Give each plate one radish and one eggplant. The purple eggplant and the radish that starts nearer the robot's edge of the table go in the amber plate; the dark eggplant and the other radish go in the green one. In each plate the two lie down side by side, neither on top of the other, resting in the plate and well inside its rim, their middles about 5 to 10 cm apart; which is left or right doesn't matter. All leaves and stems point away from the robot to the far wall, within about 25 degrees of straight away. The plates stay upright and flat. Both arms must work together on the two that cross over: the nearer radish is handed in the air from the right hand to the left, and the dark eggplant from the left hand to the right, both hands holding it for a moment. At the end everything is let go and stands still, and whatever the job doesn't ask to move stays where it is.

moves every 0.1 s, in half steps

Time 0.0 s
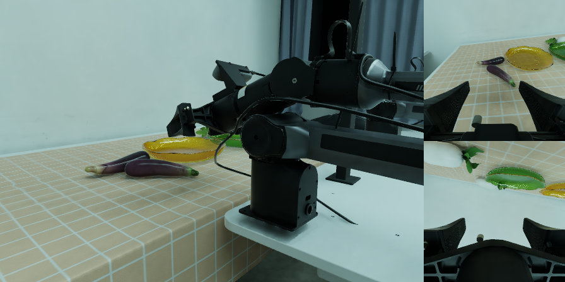C511 R583514488421525556446516417100 L487523383433539563571510570100

L500494500490504502500
L501488501480508503500
L500474503459518508500
L499460507441528512500
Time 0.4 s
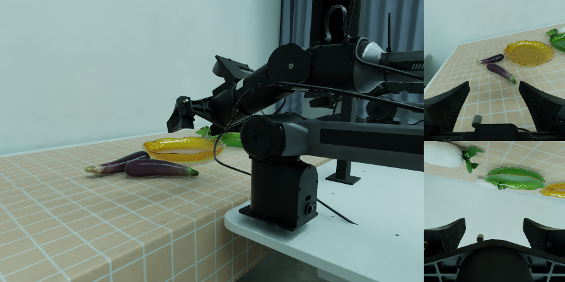C511 R583514488421525556446516417100 L487522383436547560574520564100

L492454514428538514493
L485454519424542513493
L481464523428544511489
L482476519449536507492
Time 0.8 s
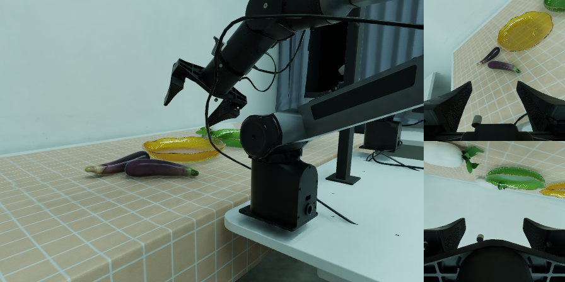C511 R583514488421525556446516417100 L485515386443566550582547531088

L482480524449540504500
L478484537445548500492
L471484544436556500493
L463492547435562501500
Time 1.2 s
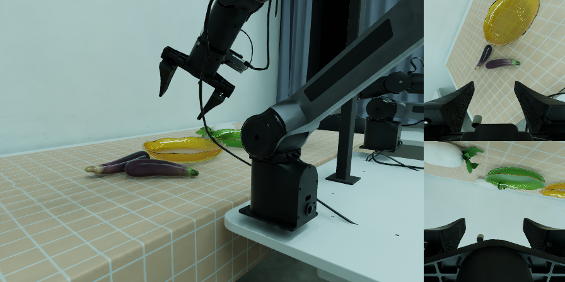C511 R583514488421525556446516417100 L481512392456580540586551492080

L458502549435564498500
L456516552436568494500
L456526552439570491500
L457540553440572487500
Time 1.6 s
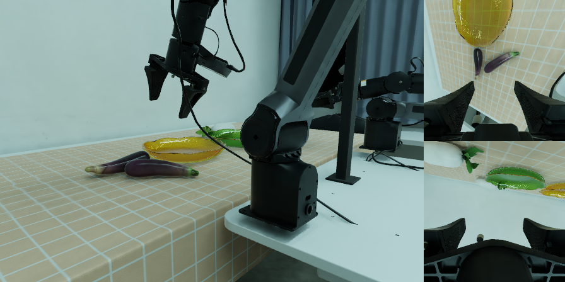C511 R583514488421525556446516417100 L473515401472593522575536445080

L457552553442572483500
L458564549447572480500
L463576545450572474500
L471582533457562472500
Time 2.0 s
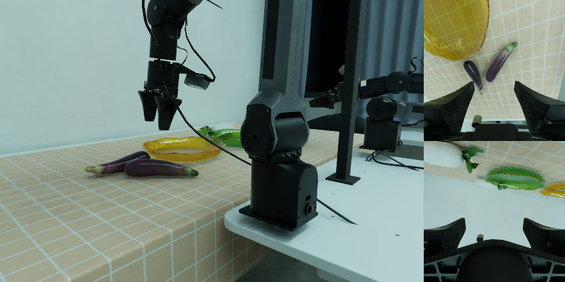C511 R583514488421525556446516417100 L465526409489599502549508413080

L481584523461552474500
L492566511474534481500
L499548501483520486500
L501524499490510493500
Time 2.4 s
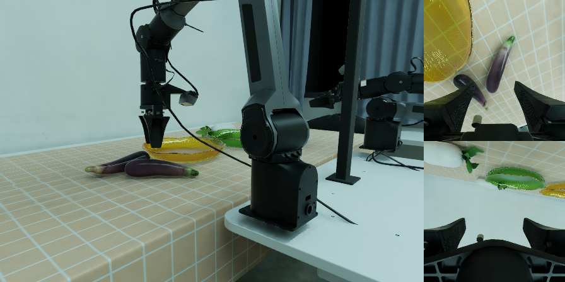C511 R583514488421525556446516417100 L464537411498599490533491406080

L503510500493506496500
L503502500496502496500
L504500499
L504500499
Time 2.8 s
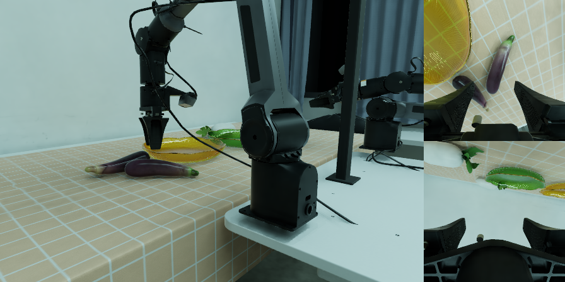C511 R583514488421525556446516417100 L463538411499599489532490406080

L503502497
hold
hold
hold
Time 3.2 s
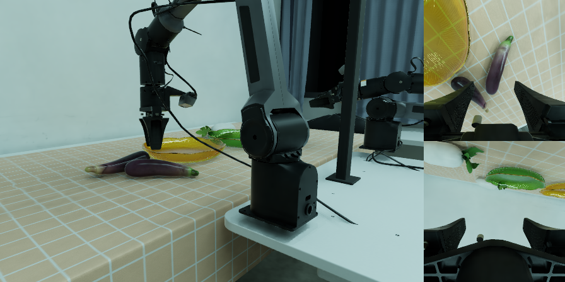C511 R583514488421525556446516417100 L464538411500599488531488406080

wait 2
L499516499
L497530497
L494552494
L494570492
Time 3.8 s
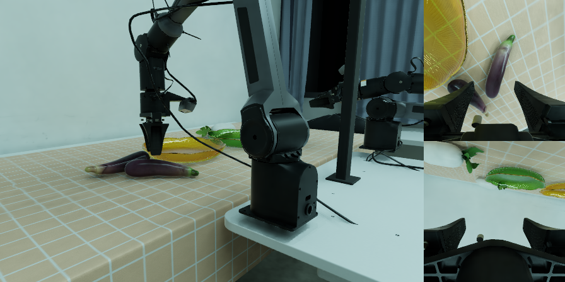C511 R583514488421525556446516417100 L464543411501599487530487406080

L496570490
L496562490501498501500
L496542493
L497530494
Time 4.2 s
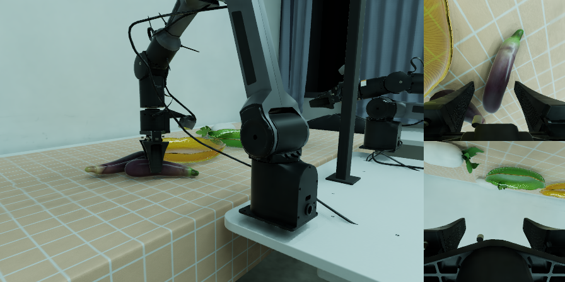C511 R583514488421525556446516417100 L464551410501599487530487406080

L499518496503498503460
L499512496501498501460
L499508496501498501460
L499506496501498501465
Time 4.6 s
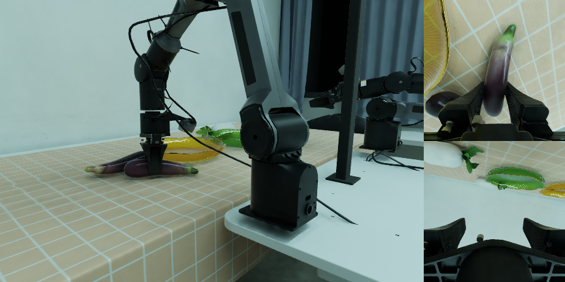C511 R583514488421525556446516417100 L464553410500599487531488406039

L499506496501498501473
L500506497501498501474
R501500501503500491500 L504486493501498501475
R501500504505498483500 L508468489501498501475
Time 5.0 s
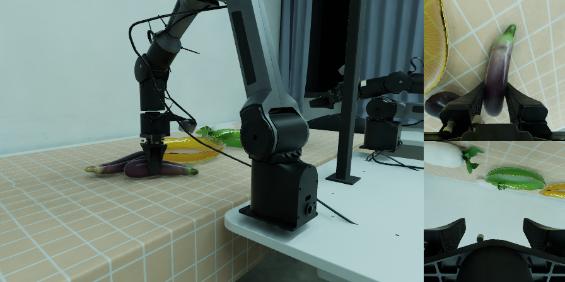C511 R583514488422526556446516417100 L464552409500599488531489406037

R504498510515494462500 L511420486504498504490
R507492515520492444500 L514374486507500507490
R510490524526486430500 L513364504513478510490
R509492528525482422500 L508370527519454512490
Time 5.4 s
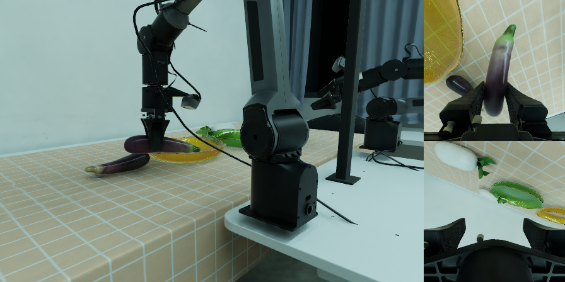C511 R584514491430544556458538418100 L465536408496600492537494407037

R508496532524476418500 L504404548520430511490
R509498537521472418500 L507432559521418507490
R511500538517466419500 L512454565523412500490
R511504541511462422500 L515464568523410497490
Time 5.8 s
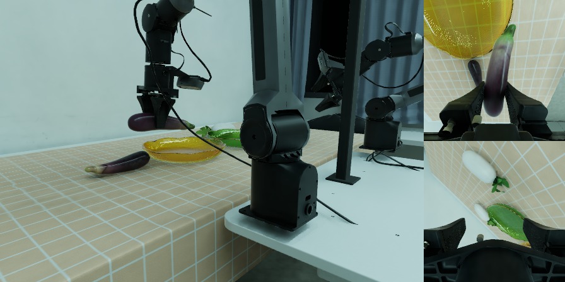C511 R586514497448567553494559420100 L464526417491600500573506432037

R506508539504458424500 L517472569521408493490
R506512542500458425500 L517478569520408491490
R512516548496456427500 L518484570520408488490
R514520552493452427500 L520486572521408487490
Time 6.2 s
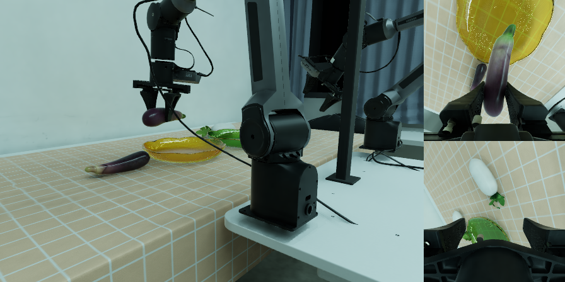C511 R587516503468585542537552423100 L465523427492600506597509478037

R518526553487448430500 L523490572520410486490
R519532555482446432500 L523492572518410484490
R524540553478446437500 L524502573515410481490
R525548552475444442500 L525510572512408479490
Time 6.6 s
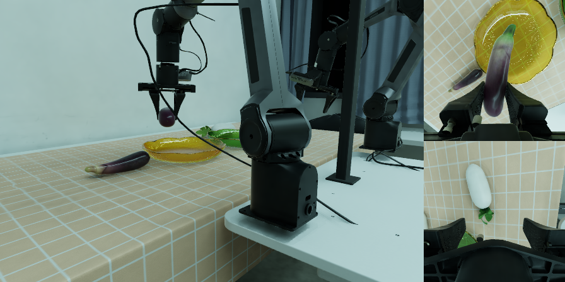C511 R589523512492596525573523435100 L467525438495599510596502529037

R525550543474452452500 L528532572507410476490
R523550536477458461500 L530552570501412476490
R517542522483472475500 L528570552493432479490
R516534512488482483500 L523580536488452480490
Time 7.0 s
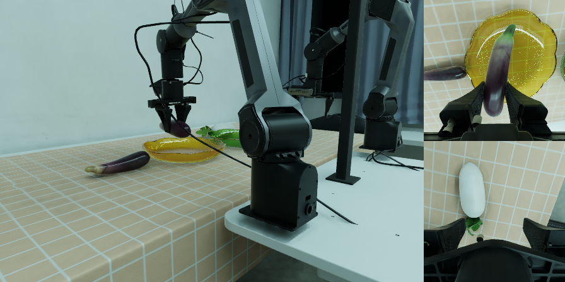C511 R591531518506599513587501451100 L471536446502600506573495568037

R511520505493492490500 L516562521488474486490
R506508506497496494500 L512540514493488490490
R504502504 L510514513499494496490
R504500504 L510496513
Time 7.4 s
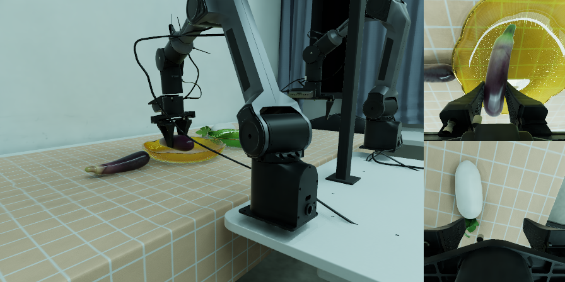C511 R592532518508599511588498453100 L472544447506600500567496574037

R503500506 L507490513
R503500506 L507488513
R503500506 L507488513
L507490513
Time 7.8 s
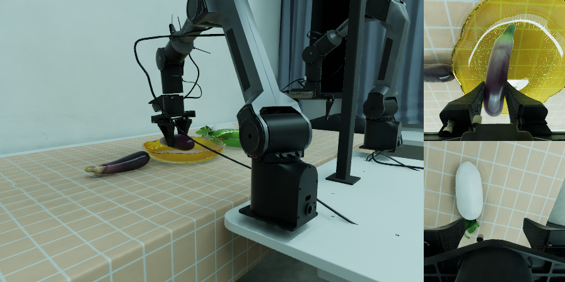C511 R592532518509599512588498453100 L472544447506600501567496574037

L506492508
L504494504
L503496500
L501498501
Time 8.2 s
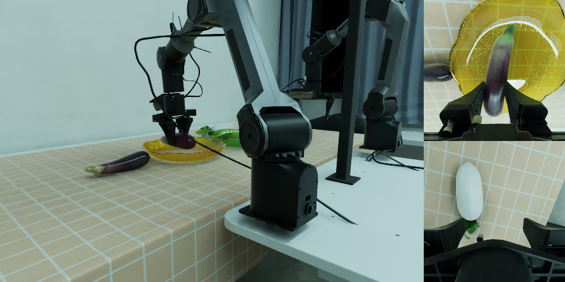C511 R592532519509599512589498454100 L472543448506600501567495574037

hold
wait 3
R486498514 L500508500
R472498529 L500518500
R449510553 L500530500
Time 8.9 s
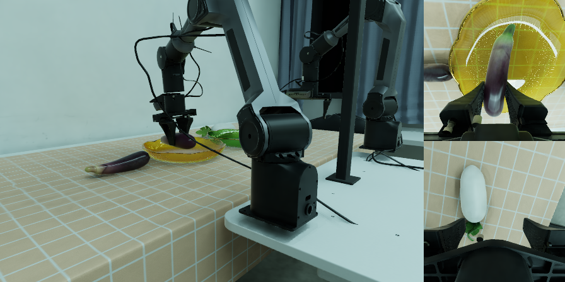C511 R590532522509599511588497454100 L473543448506600501567495574037

R432524568 L501544499497502497490
R449556553 L499546499
R474580533 L500542497
R490580519 L500532497
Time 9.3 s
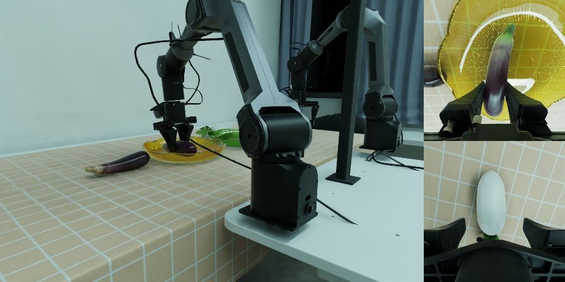C511 R583542530511599510589495454100 L473549448508600500566495575037

R497572511 L499524499
R500552506 L497516500500502500516
R501536504 L499512499500502500516
R501522501503502503460 L499508499500502500512
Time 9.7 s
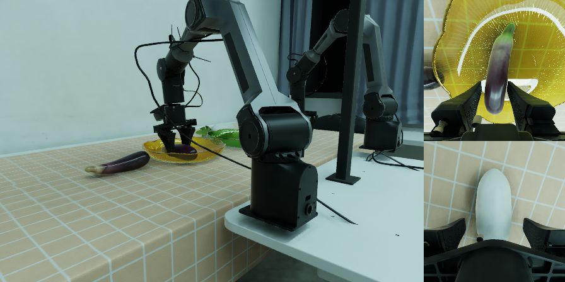C511 R583550531510599510589495455092 L473551448508600500566495575051

R501512499501502501460 L499508499
R500508497501502501460 L496492499501502501500
R500506497501502501460 L497476500
R500506497501502501469 L496432501509500506500
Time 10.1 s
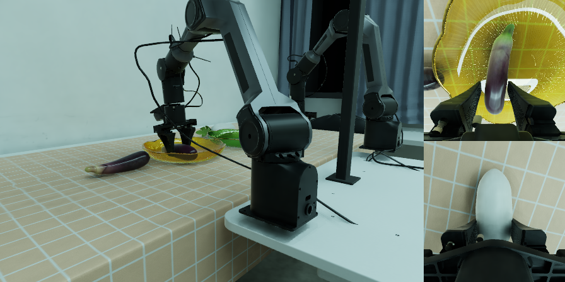C511 R584550531510599511589496455051 L473550448508600500567495574052

R500506497501502501473 L492388503516498510500
R500488497501502501474 L507358504528504508515
R499470499501502501474 L523348505537510502515
R499424501503500503490 L561380509545526485521
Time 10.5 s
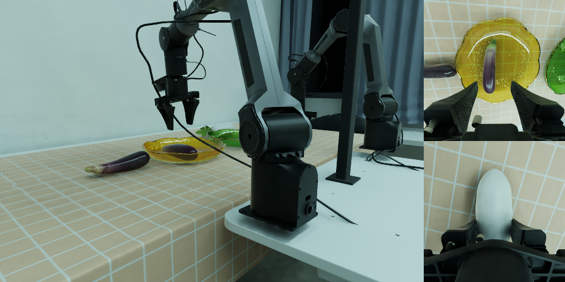C511 R584549532510599512589497454051 L475528451505598517570484570069

R496382504506500503490 L591416510546540469515
R476362496506506514490 L604440517552546464522
R457362481503514525490 L601444528559546462516
R419404452488530538490 L586434535569538469507
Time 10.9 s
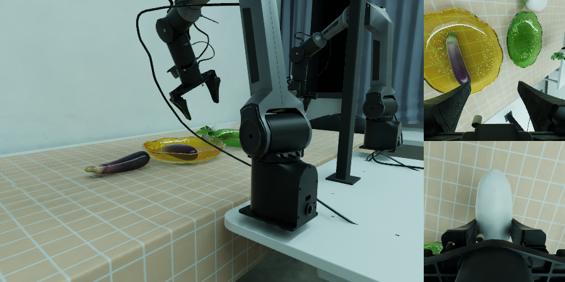C511 R580529532503599515586505449051 L492519453533586539576451543094

R386442431474542550490 L573424540576530473500
R366468418463552553490 L553416546579520482500
R361472413457556553490 L541414550579512487500
R363470415451556550490 L526428553569502495500
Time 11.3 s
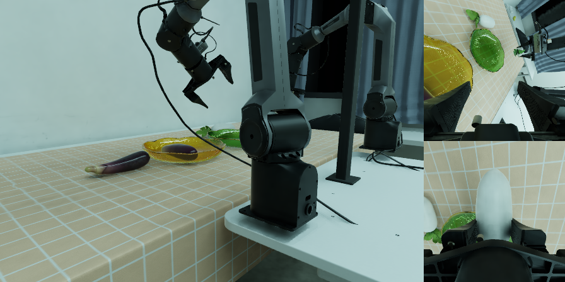C511 R561524520479598500565514425051 L502507461549558565571430509094

R364468416447556546490 L518442553559496499500
R367462419443556542490 L511464544538494501500
R370458422441554541490 L512482534521496501500
R374450429440554536490 L510492518510498501500
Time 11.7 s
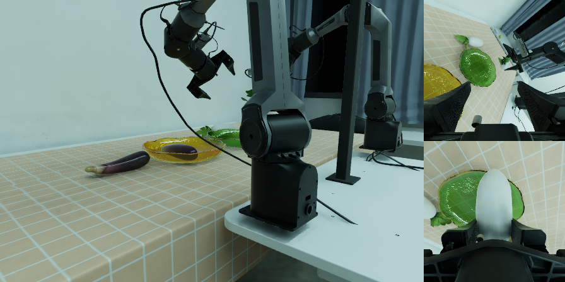C511 R541521506456588481536497407051 L504501468547543577571430496094

R379446433437554534490 L506500508
R386442437434552528490 L503504503
R390440441433550527490 L503504500
R396436447430550524490 L503504500
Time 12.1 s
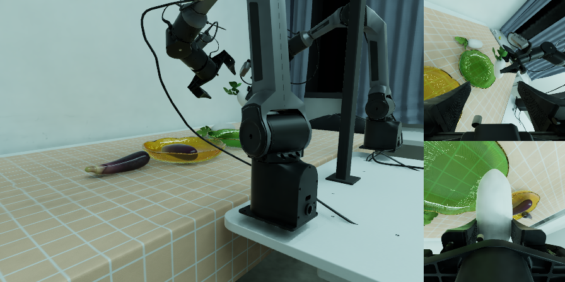C511 R526516497440574469511470405051 L504501469546542578571430496094

R400434451430548521490 L503504500
R409434456430544518490
R414436462430542515490
R429442470439534514490
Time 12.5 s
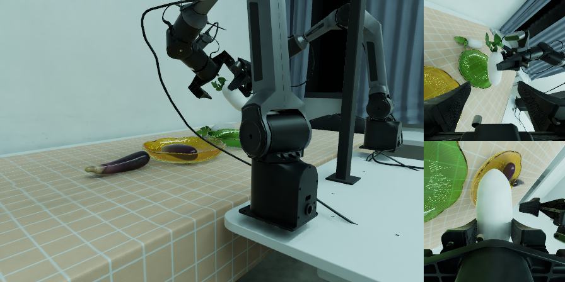C511 R511509489425554462488433427051 L504502469546542578571430496094

R440448478449528512490
R456456485463520509490
R466462489473514508490
R476470493485508507490
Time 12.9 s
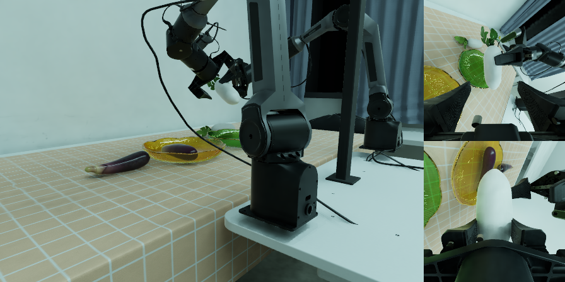C511 R505505487419545462481419444051 L504502469546542578571430496094

R483474495493502507490
R487476496499500507490
R490478496499500507490
R490478496499500507490
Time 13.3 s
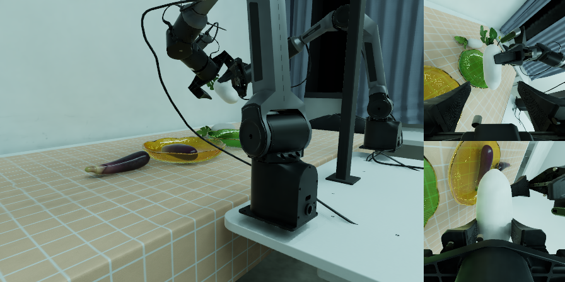C511 R505505487418544462481418446051 L504502469546542578571430496094

R490478496499500507490
R491480497
R496486499
R499492499
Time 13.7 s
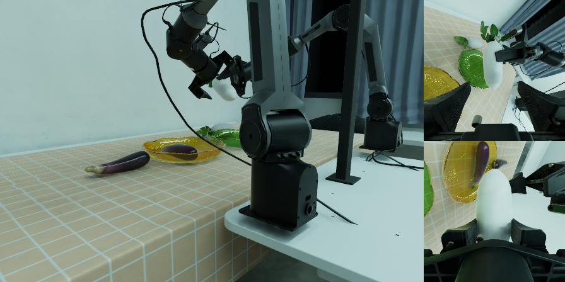C511 R503503487417542462483417447051 L504502469546542578571430496094

R500496497
R500496497
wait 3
L506506514
L513512527
L522520546
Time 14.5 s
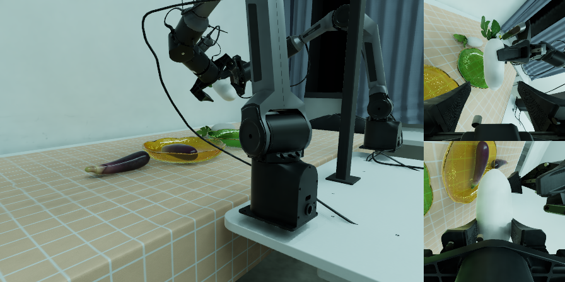C511 R503503487417542462483417446051 L506504471547543577571429497094

L527520559
L526516556
L522512549
L515504534
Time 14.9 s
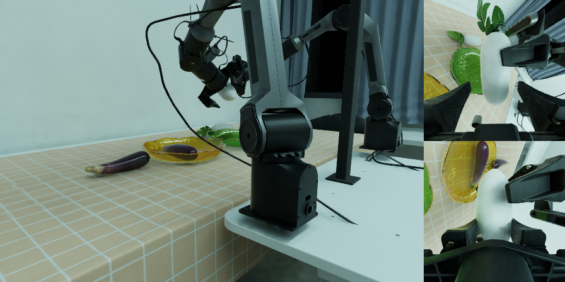C511 R503502487417541462483417446051 L511509478547544577571429497094

L508498524
L503492514503500503460
L499490510503500503460
L499488507504500501460
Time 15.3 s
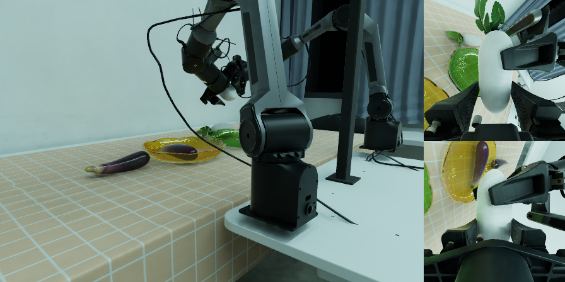C511 R503502487417541462483417446051 L512510481547544577571430497061

L497490506503500500463
L497490506501500501475
L499490504501500501480
L499492504503500500481
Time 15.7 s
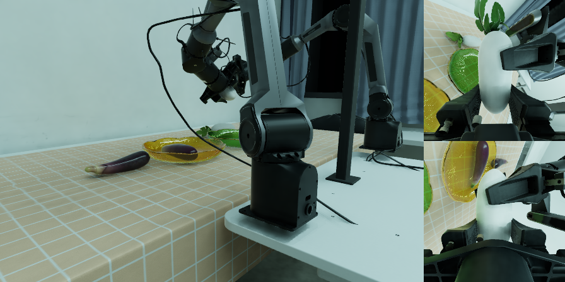C511 R503502487417541463483417446051 L512510481546543577571430496042

L500494503501500501482
R501504499 L500494503501500501482
L499494501
R501504496 L499496501
R500504497 L499496501
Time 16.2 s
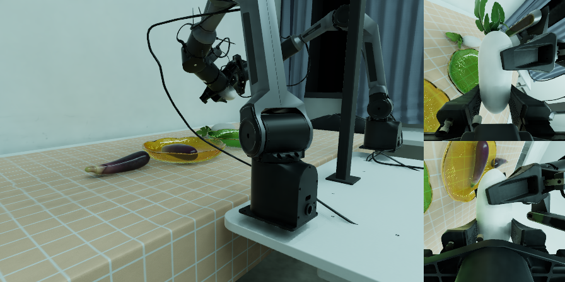C511 R503502487417541463483417446051 L512510481546543577571430496042

R503504497501498499540
R503502497500498497540
R514496508501500499532
R526490522503502500512 L500504497
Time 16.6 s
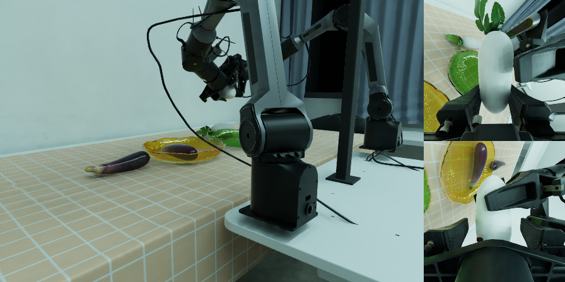C511 R504501486418541461485417446091 L511508482546543578572431496042

R555480556514500500500 L497500480496502499490
R582476588525498500500 L491494463493504499490
R584496620551490496500 L503512433469512501490
R573514637569480495500 L518532409445518502490
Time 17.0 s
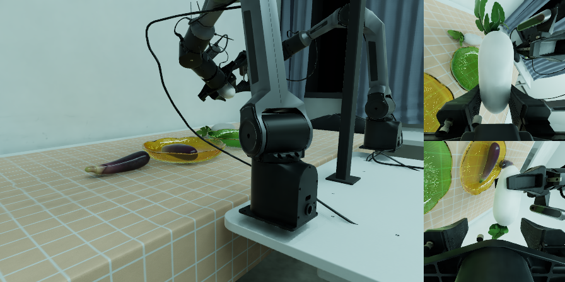C511 R515497499419546464488427433091 L511509477548549573572430500042

R549534645580474491500 L515556406425512511490
R534556649582470487500 L507566415417504520490
R522572650582468484500 L480564431419488533490
R517578650580466483500 L458560443424476541490
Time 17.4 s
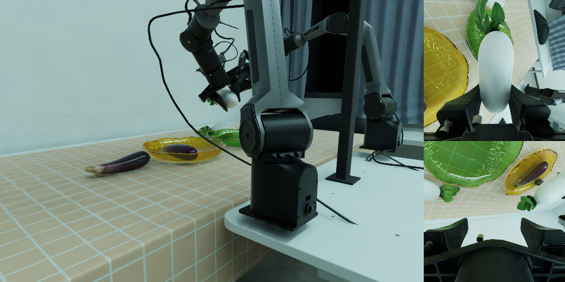C511 R519503519426562473499459409091 L512517466544577547578442523042

R517582652579464482500 L430556457434462548490
R521586654577462480500 L413552466443452553490
R527592648570462476500 L401546479459444557490
R532596642565464476500 L397542489471440561490
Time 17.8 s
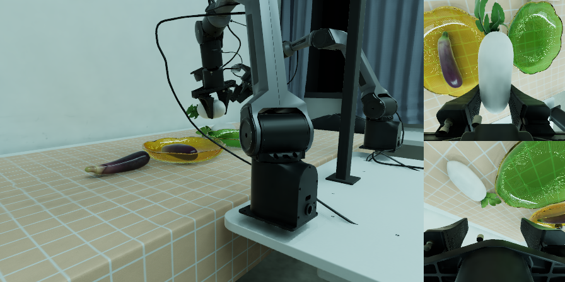C511 R521519543439578487523502403091 L499525460505597523579482559042

R532592617549472478500 L412554496485450553490
R530586593536478482500 L428568503495462543490
R521566562521486487500 L455562504499480527490
R515548542513494493500 L476556499499490513490
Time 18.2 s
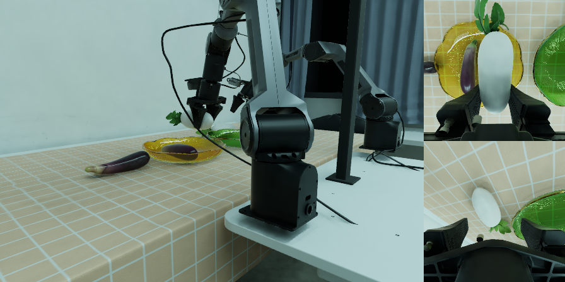C511 R525532554449585492539515409091 L489534460481597518567500574042

R510524530508500497500 L487534496499498507490
R509510525506502500500 L493518496
R509504525506504500500 L493510496
R509504525506506500500 L493508496
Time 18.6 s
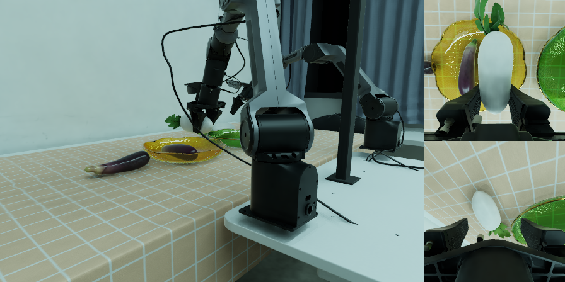C511 R525534554449586492541515410091 L489536461480596518567500574042

R509504525506506500500 L494508494
R509504525504506499500 L494508494
R507504521503504500500 L494506494
R505504515 L497504497
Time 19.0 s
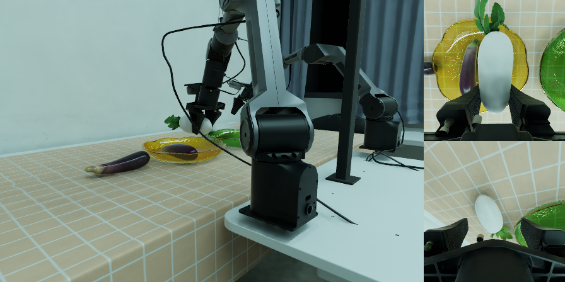C511 R526534556450586493540516410091 L488537460478596517567502574042

R502502507
hold
hold
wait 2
R490506502 L504512501500508500490
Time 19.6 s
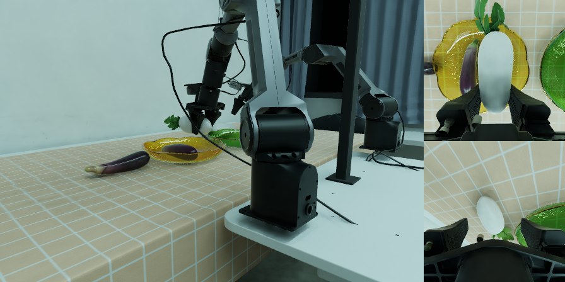C511 R526535558449586494539517410091 L488537460478596517567502574042

R479514505500502500500 L510522501500516500490
R466536503 L511542503500520500490
R455554501 L511554503500522500490
R452560495 L510554504500516500490
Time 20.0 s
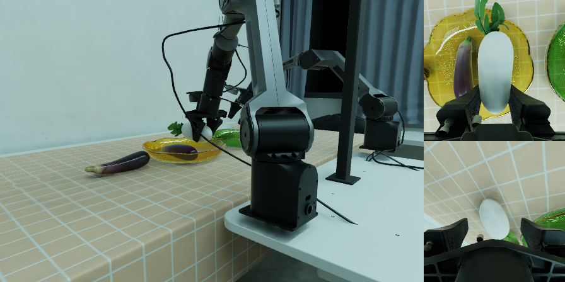C511 R521541559449586495538517409091 L489544460479596519574503567042

R456558494 L509546503500510497490
R465546494 L506530503
R472536495 L506520503
R480524495 L503508503501502499532
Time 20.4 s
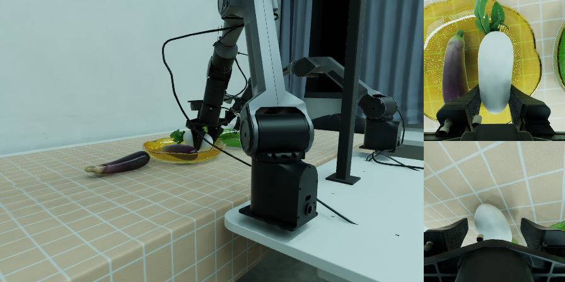C511 R516549558450586495538517409091 L490549460480596520576503565046

R484516496 L501504501501500499532
R490508496501502501460 L503502500500500500522
R491502497500502500460 L503500500500500500505
R496500496500500500460 L504484499
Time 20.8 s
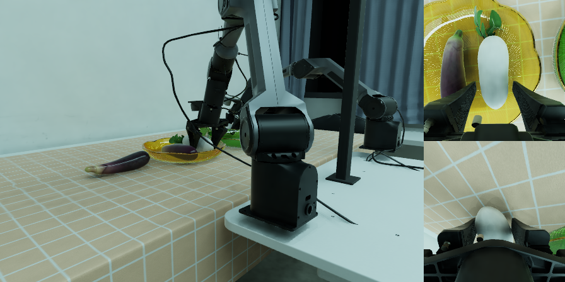C511 R515551559449586496537518409059 L490549460480596520576502565073

R496500493499500499466 L503468497
R497500492499500499472 L503422497
R498500493499500499474 L506376500
R497480494500498500474 L503342497506496500500
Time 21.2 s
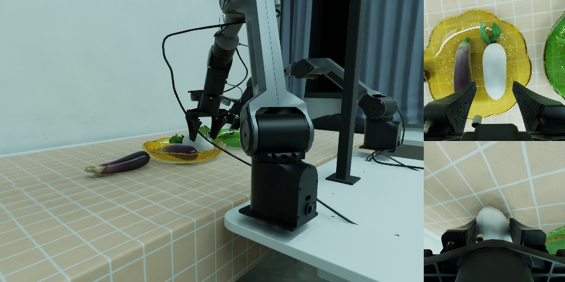C511 R515551559450586496537517409051 L490538460479596519575503566073

R497462497500500500474 L501332487506490497500
R499412499504502504490 L477368469507464496500
R499366499507504507490 L452406454507438493500
R499352469503524503490 L433448446508420491500
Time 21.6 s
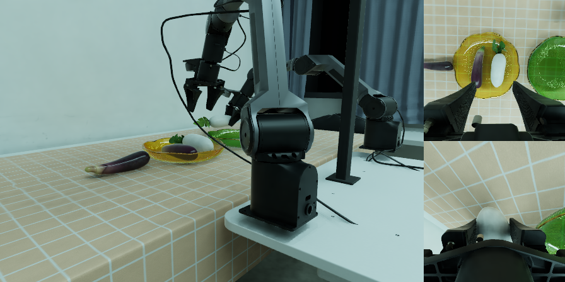C511 R515538559448586499534520408051 L486519457477596519561499580073

R503358439496546496490 L421472443508412491500
R514400402486566489490 L418484443510412496500
R523440384481578485490 L420490445511412497500
R542470376481586488490 L421496443511412500500
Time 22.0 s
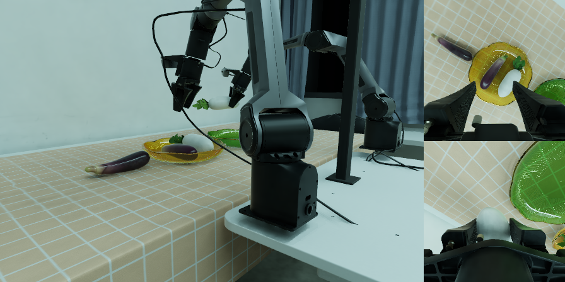C511 R516522545455589509507514401051 L475518450473595512522494597073

R554482375486592492490 L424504438511412500500
R569496383494590500490 L425518433507412501500
R576508393499588507490 L425530431504410501500
R572542408503576514490 L427550429500414500500
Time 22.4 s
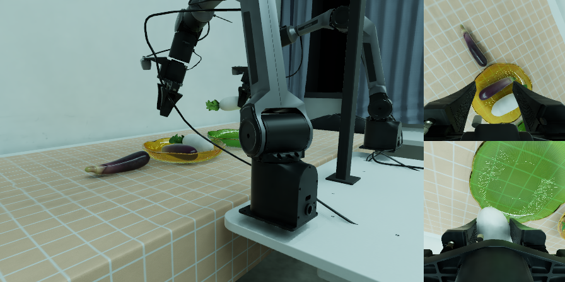C511 R528521521469592526454509412051 L461521440467594502467487594073

R566572422506566520490 L428572428494416500500
R546588447505542518490 L445582436489436497500
R528588463502522516490 L459582447484452496500
R508564480500506511490 L475562462486472495500
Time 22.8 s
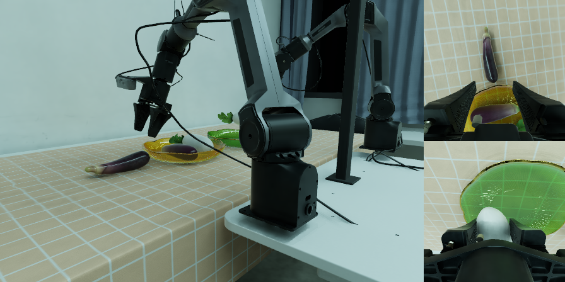C511 R537535511471589535432507427050 L452534431470594486437492577073

R501544487500500508490 L485544475487484496500
R498526493 L493520485491492497500
R499514496 L494506489496496499500
R500508497 L496496490
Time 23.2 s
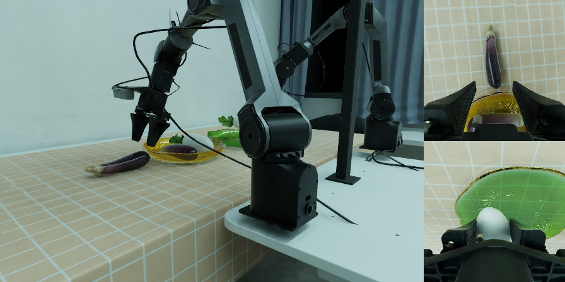C511 R537538510468588535432505427050 L452539429472594481434495575073

R501508499 L497494492
R501508499 L497496492
R503508497 L497494492
R503506497 L497494492
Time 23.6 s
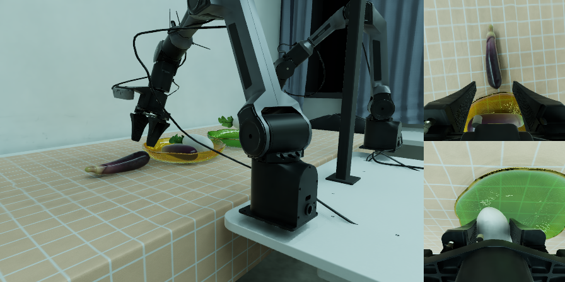C511 R537539510468588535432505427050 L452539429473594481434496575073

R501504499 L497496494
L499496496
L499496499
L499496501
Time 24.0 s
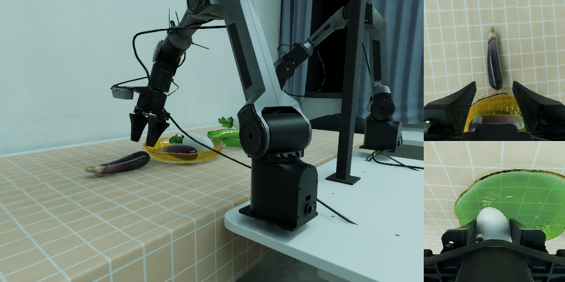C511 R537539510468588535433505426050 L451539428473594480433497574073

hold
hold
hold
hold
R501508501 L494514497
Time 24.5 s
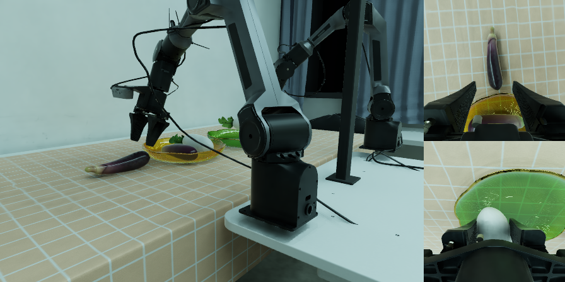C511 R537539510468588535433505426050 L451539428473594480433496574073

R500518503 L487528493
R500530503 L479552490497502500500
R500538503 L474572486
R500534500 L479576485
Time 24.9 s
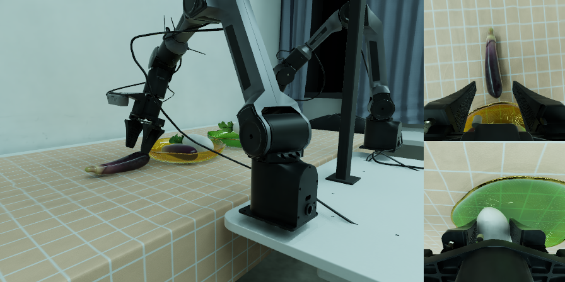C511 R537545510468588535433506426050 L448544426472594479433497574073

R500528500 L483570483497502497500
R500518500 L488552489
R500512500 L493538493
R500506500500502500525 L499528496499502499460
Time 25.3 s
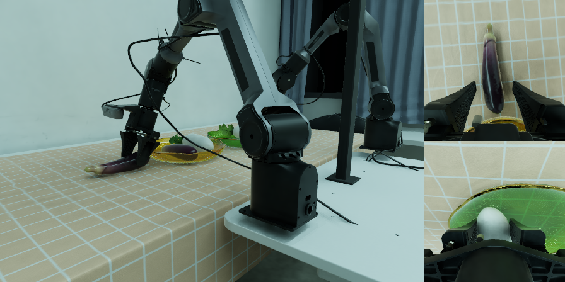C511 R537548510468588535433505426053 L445550425473594479433497574066

R500502500500502500525 L500522497499502499460
R500500500500500500517 L503518497499502499460
L503518497499502499471
R501482501 L504518499500502497475
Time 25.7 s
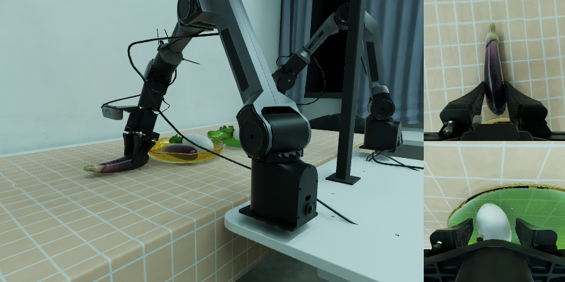C511 R537548510468588535433505426073 L445551425472594479434497575037

R504466501501502499500 L504516499500502497475
R508422497 L493506487499500499475
R510380496503504500500 L481496476
R505366474489506503500 L466452470504502501490
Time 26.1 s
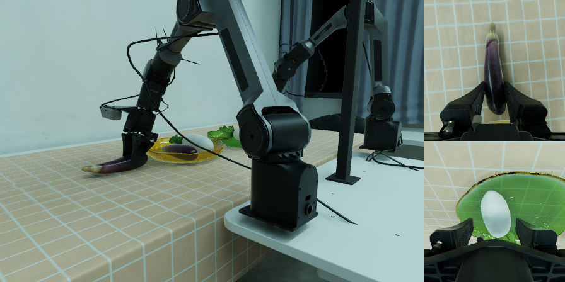C511 R538536509469588536432506427073 L444551423472594479434497575037

R499370452472506506500 L456410465509504506490
R472410426448502514500 L473368482514512508490
R449444406428500520500 L496342501519516507490
R421458407421498530500 L540378536522538488490
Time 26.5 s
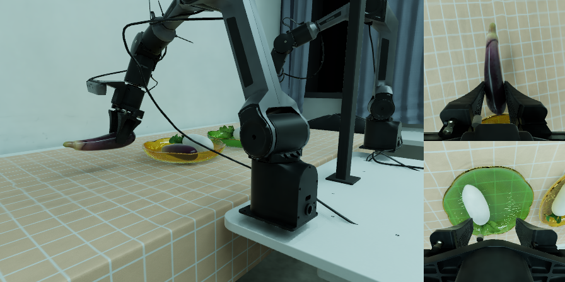C511 R532522498462592512431480430073 L438533420468594487440490579037

R405458414421498538500 L576422559524556473490
R390442433427500547500 L598464575525570463490
R380426448430502555500 L608482584528574460490
R376408473439504561500 L609484589532576464490
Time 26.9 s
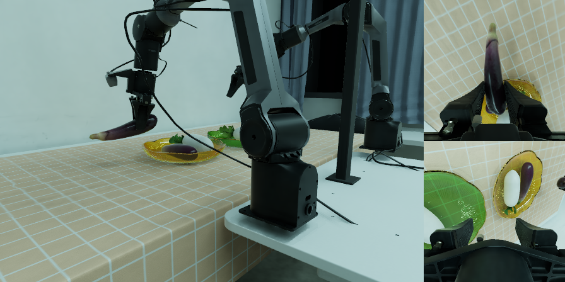C511 R514515488440577478440439449073 L452529431487599508469489594037

R375398488447504563500 L611480593538578467490
R388410498460506556500 L608472593543578472490
R402424503468506547500 L608468593548576474490
R429452501481504531500 L604460594555572481490
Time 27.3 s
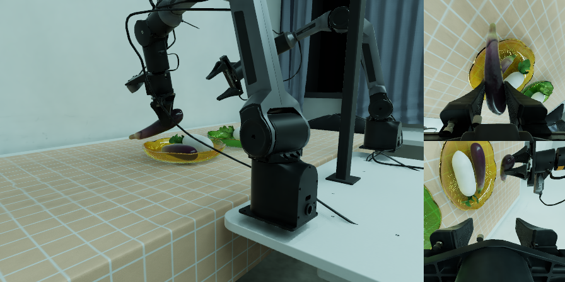C511 R498505488422553467456416467073 L466528442510596526502473596037

R450470497492502520500 L599454596561570483490
R472480495497500511500 L591446596566564489490
R484482496500498508500 L584438598571560493490
R490480499500498508500 L572436595574552499490
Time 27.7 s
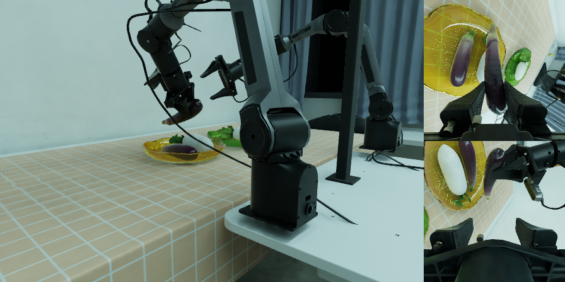C511 R493504487419548466461413472073 L482520459534579551533439572037

R492480500502498507500 L564434592575546503490
R492480500502500507500 L548436577569534506490
R493480502500500506500 L537440566562526507490
R496484501 L522452549547516506490
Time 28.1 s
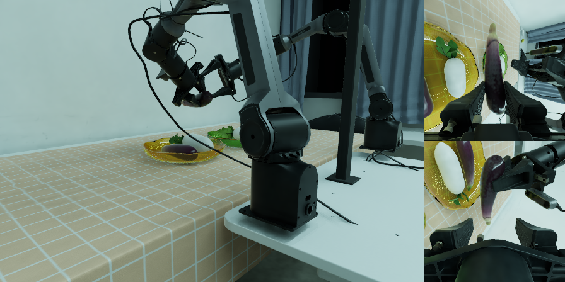C511 R492503488418546466462412471073 L489513469544560567545421541037

R497488500 L515462537534510505490
R499494499 L510472524521504501490
L509480514511502500490
L507484510507500498490
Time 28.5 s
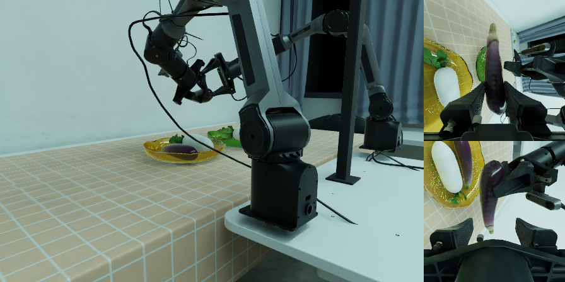C511 R492502488417545466463412471073 L489510473545553572549418529036

L507486507506500497490
L507486507
L509486508
L507488507
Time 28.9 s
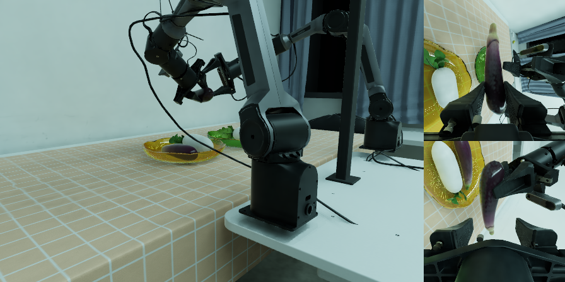C511 R492502488417545466463412471073 L490510473545551573548417529036

L504490504
L501494501
L500496500
hold
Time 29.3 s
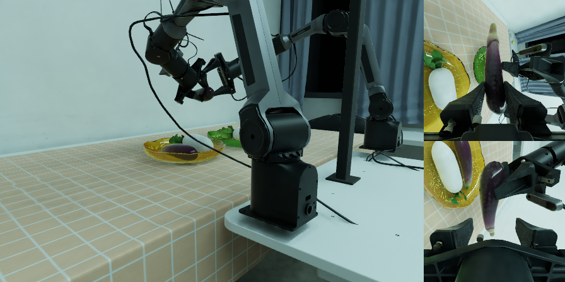C511 R492502488417545466463412471073 L490509474546550573548417528036

hold
R489506495
R474514489
R457524481
R446538476
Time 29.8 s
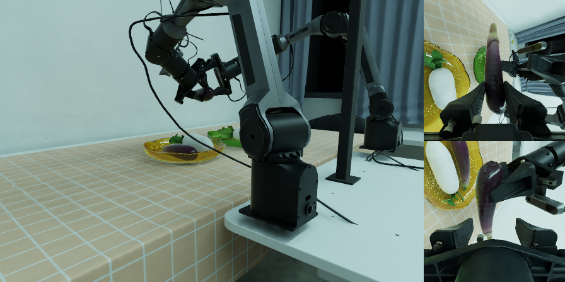C511 R487503485417545466464411471073 L490509474546550573548417528036

R449540475
R457536478
R470526485
R480518492
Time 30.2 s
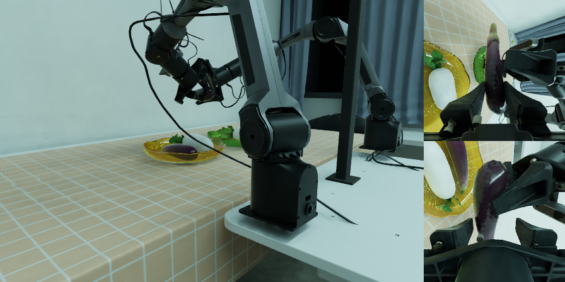C511 R481508481418545466463412471073 L490509474546550573548417528036

R489512497500500500460
R492510500500500500460
R494508500500500500460
R497500497500500500473 L507504501
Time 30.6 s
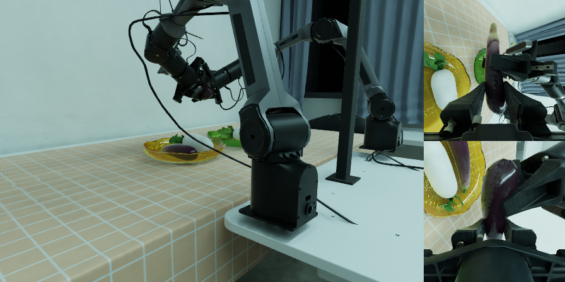C511 R480510482418546467462412471032 L489508474544550575548417528036

R499496496499498501481 L510504501
R497496497499498501482 L508504500
R499496496499500501483 L507504501
R499496496499500501483 L507504501
R499496496 L507502501
R499496496 L507502501
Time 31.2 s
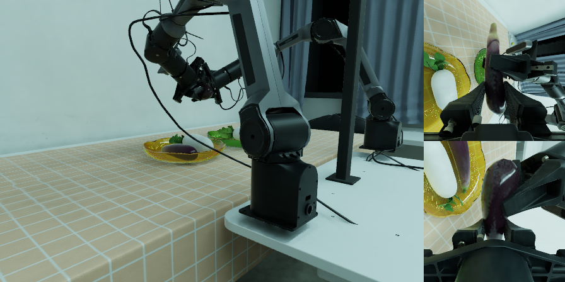C511 R480510482418546467463412471030 L489508474544550575548417528036

R499496496 L507502501
R499498496 L507502501
L506502500499502499537
L506502497499502499537
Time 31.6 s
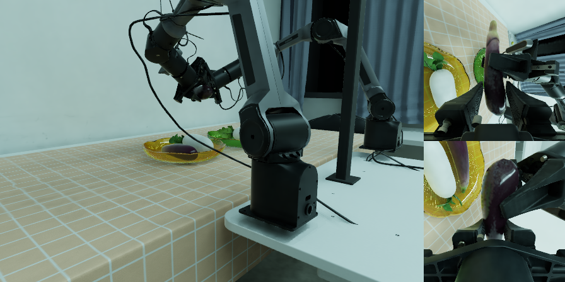C511 R480509481417545467463411471030 L491508474546550573548416527054

L493492485499500501527
R503504506 L464482471501494504508
R523500514504498496490 L438468429499486518500
R540494519506496494490 L420454390496480530500
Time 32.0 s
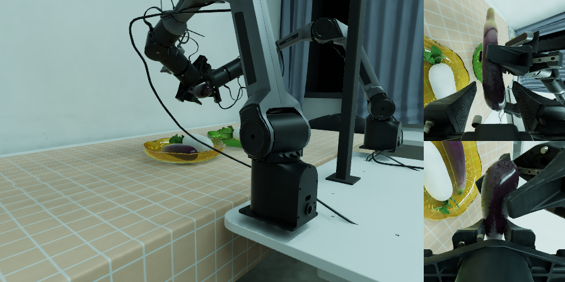C511 R480508481417545466464411471030 L491506469546552572550418528071

R577512513519482477490 L422460356491478550500
R605538501533470460490 L432472337487476562500
R613568506547466443490 L440492329482474574506
R611588521554470433490 L443506328480474584506
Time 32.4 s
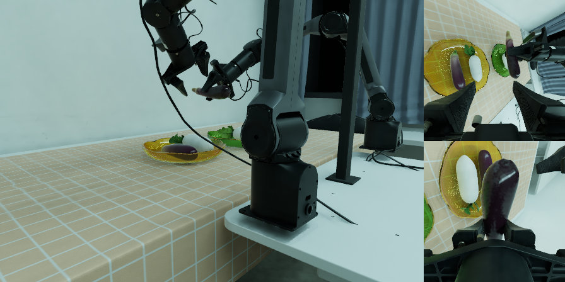C511 R494512481434566464454427450030 L485502443522569569570439538075

R599588553561480431490 L443512334482476588505
R589578578567490434490 L445514338482480591500
R577576599568500435490 L449510362486482584500
R569584616567508437490 L453506385489486575500
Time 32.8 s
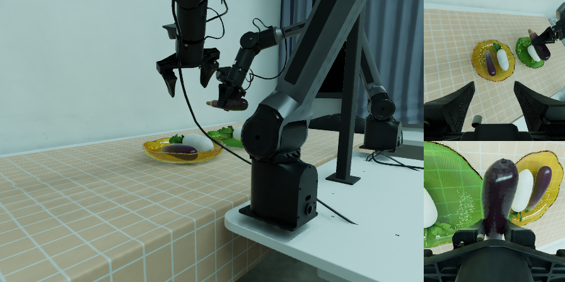C511 R506521490461591485441462429030 L482504420490577563585475545079

R554594599551508444490 L456500419494488555500
R541600576536508454490 L462494444498490542500
R526582545519504469490 L467490468502490527500
R516562524510502479490 L469488481505490518500
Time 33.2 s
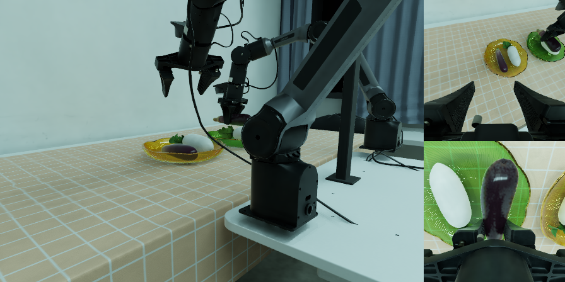C511 R513535502486599507433495426030 L480506411473576559588495546079

R510534513504502487490 L472486489504490513500
R507516510504500493490 L473486491504492513500
R507510507 L473486491504490510500
R506510508 L473486491504490510500
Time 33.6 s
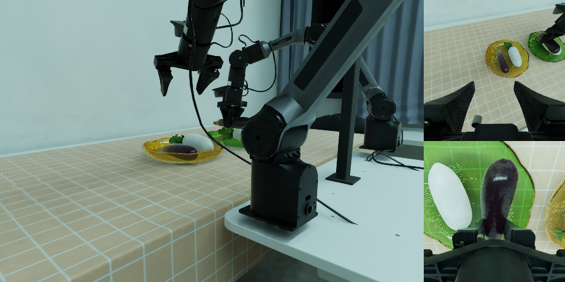C511 R513538503489599508433498426030 L480506410471575559588497547079

R509508508 L479490493503492508500
R509510508 L487494496502496507500
R507508507 L493498496
R507508504
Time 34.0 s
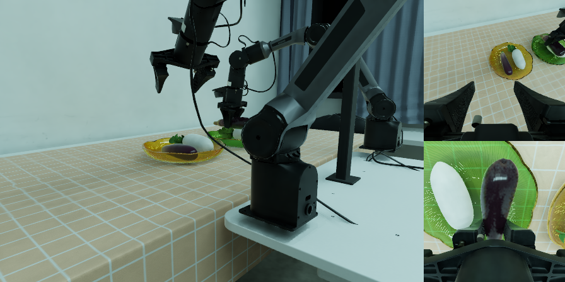C511 R514539504489599509433500426030 L477504409466573559587500549079

R504506501
R503504500
R503504500
R503504500
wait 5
R500512500
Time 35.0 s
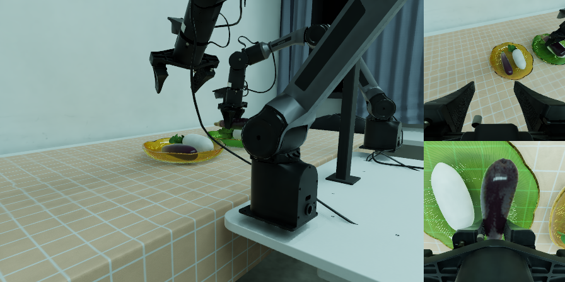C511 R514540504491599509433501426030 L477504409466573559587500550079

R497524500
R499542501
R494554503
R493550502
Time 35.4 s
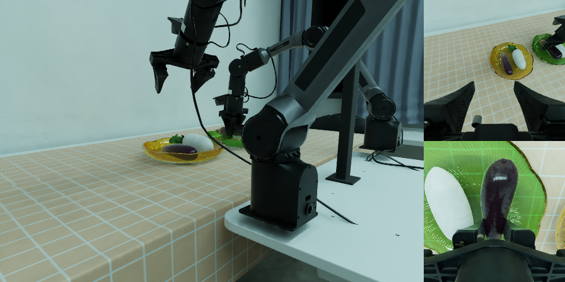C511 R516547503493599508433501426030 L477504409466573559587500550079

R493542502
R492526503
R490516504
R490506504501502504524
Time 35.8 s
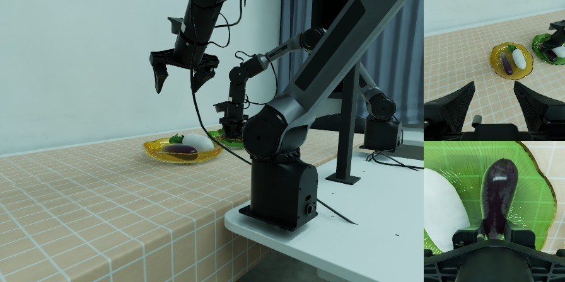C511 R516552503493599508433501426033 L477504409466573559587500550079

R492500503501502504524
R492498503501500504516
R492498503
R492480503
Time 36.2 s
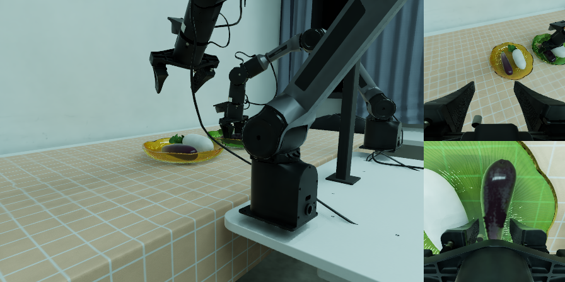C511 R516552503493599508432501426052 L477504409466573559587500550079

R493462502
R492414500503500511500
R490368502506500517500
R500336503508496524510
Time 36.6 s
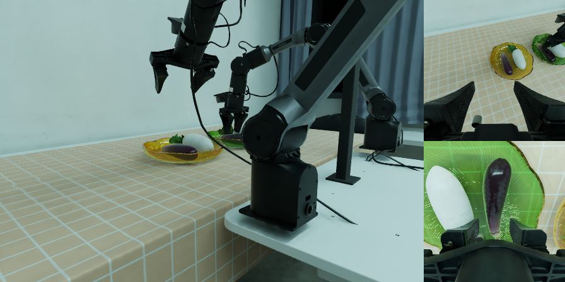C511 R515540504488599510432499426055 L477504409466573559587500550079

R511326503508494530510
R551344508510488532514
R587366514509484534510
R619400515513480532513
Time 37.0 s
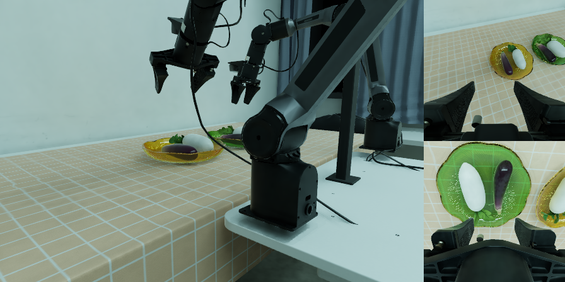C511 R525515505471595514438493422073 L477504409466573559587500550079

R629420513519478535510
R636448503525480535505
R636466498529482533500
R616486492529488528500
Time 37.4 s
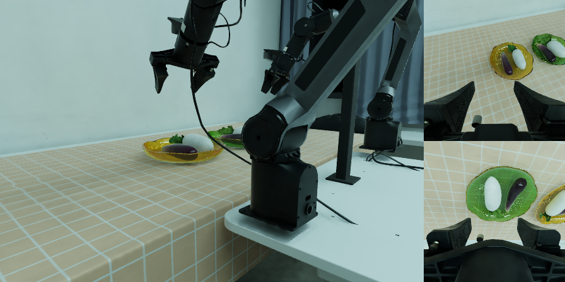C511 R550508505455587521448493415080 L477504409466573559587500550079

R596496493527492524500
R562498496522496518500
R540498499517498514500
R516492501512498511500
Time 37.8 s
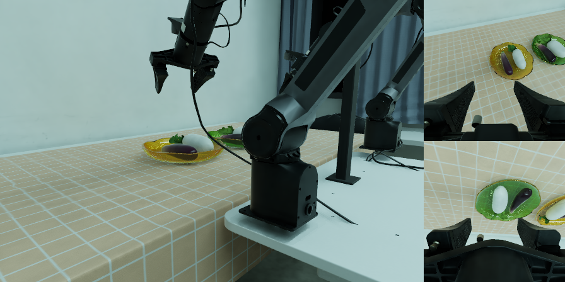C511 R562509503448581528451498413080 L477504409466573559587500550079

R503490506507500507500
R497488506504500507500
R494488506503502506500
R494488506503502506500
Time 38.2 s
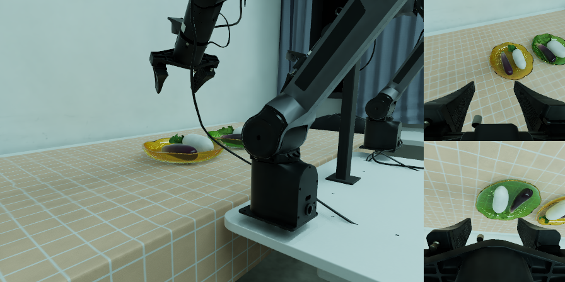C511 R562509503447580529451499413080 L477504409466573559587500550079

R496488504503502506500
R496490504
R497494503
R499496501
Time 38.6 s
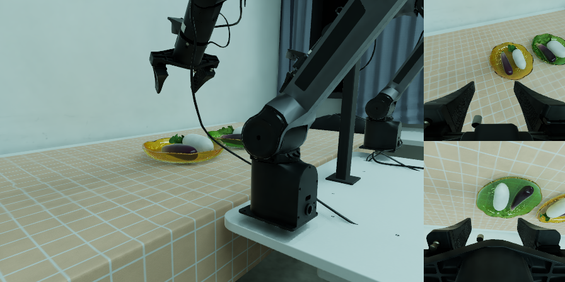C511 R562508503446578530451499413080 L477504409466573559587500550079

hold
hold
hold
hold
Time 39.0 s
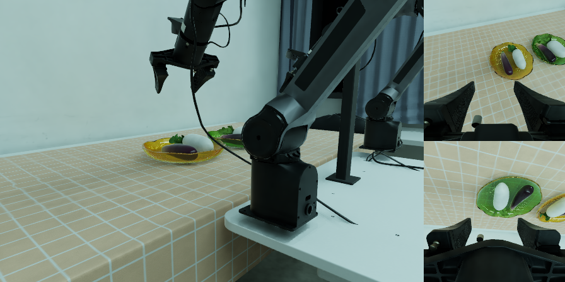C511 R562508503445578530451499413080 L477504409466573559587500550079

hold
hold
hold
hold
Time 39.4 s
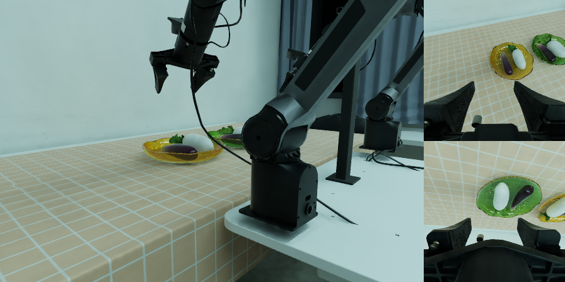C511 R562508503445578530451499413080 L477504409466573559587500550079

hold
hold
hold
hold
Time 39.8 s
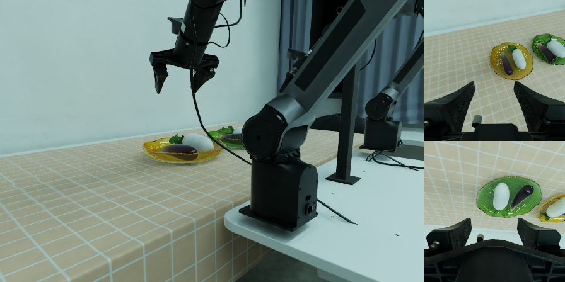C511 R562508503445578530451499413080 L477504409466573559587500550079

done
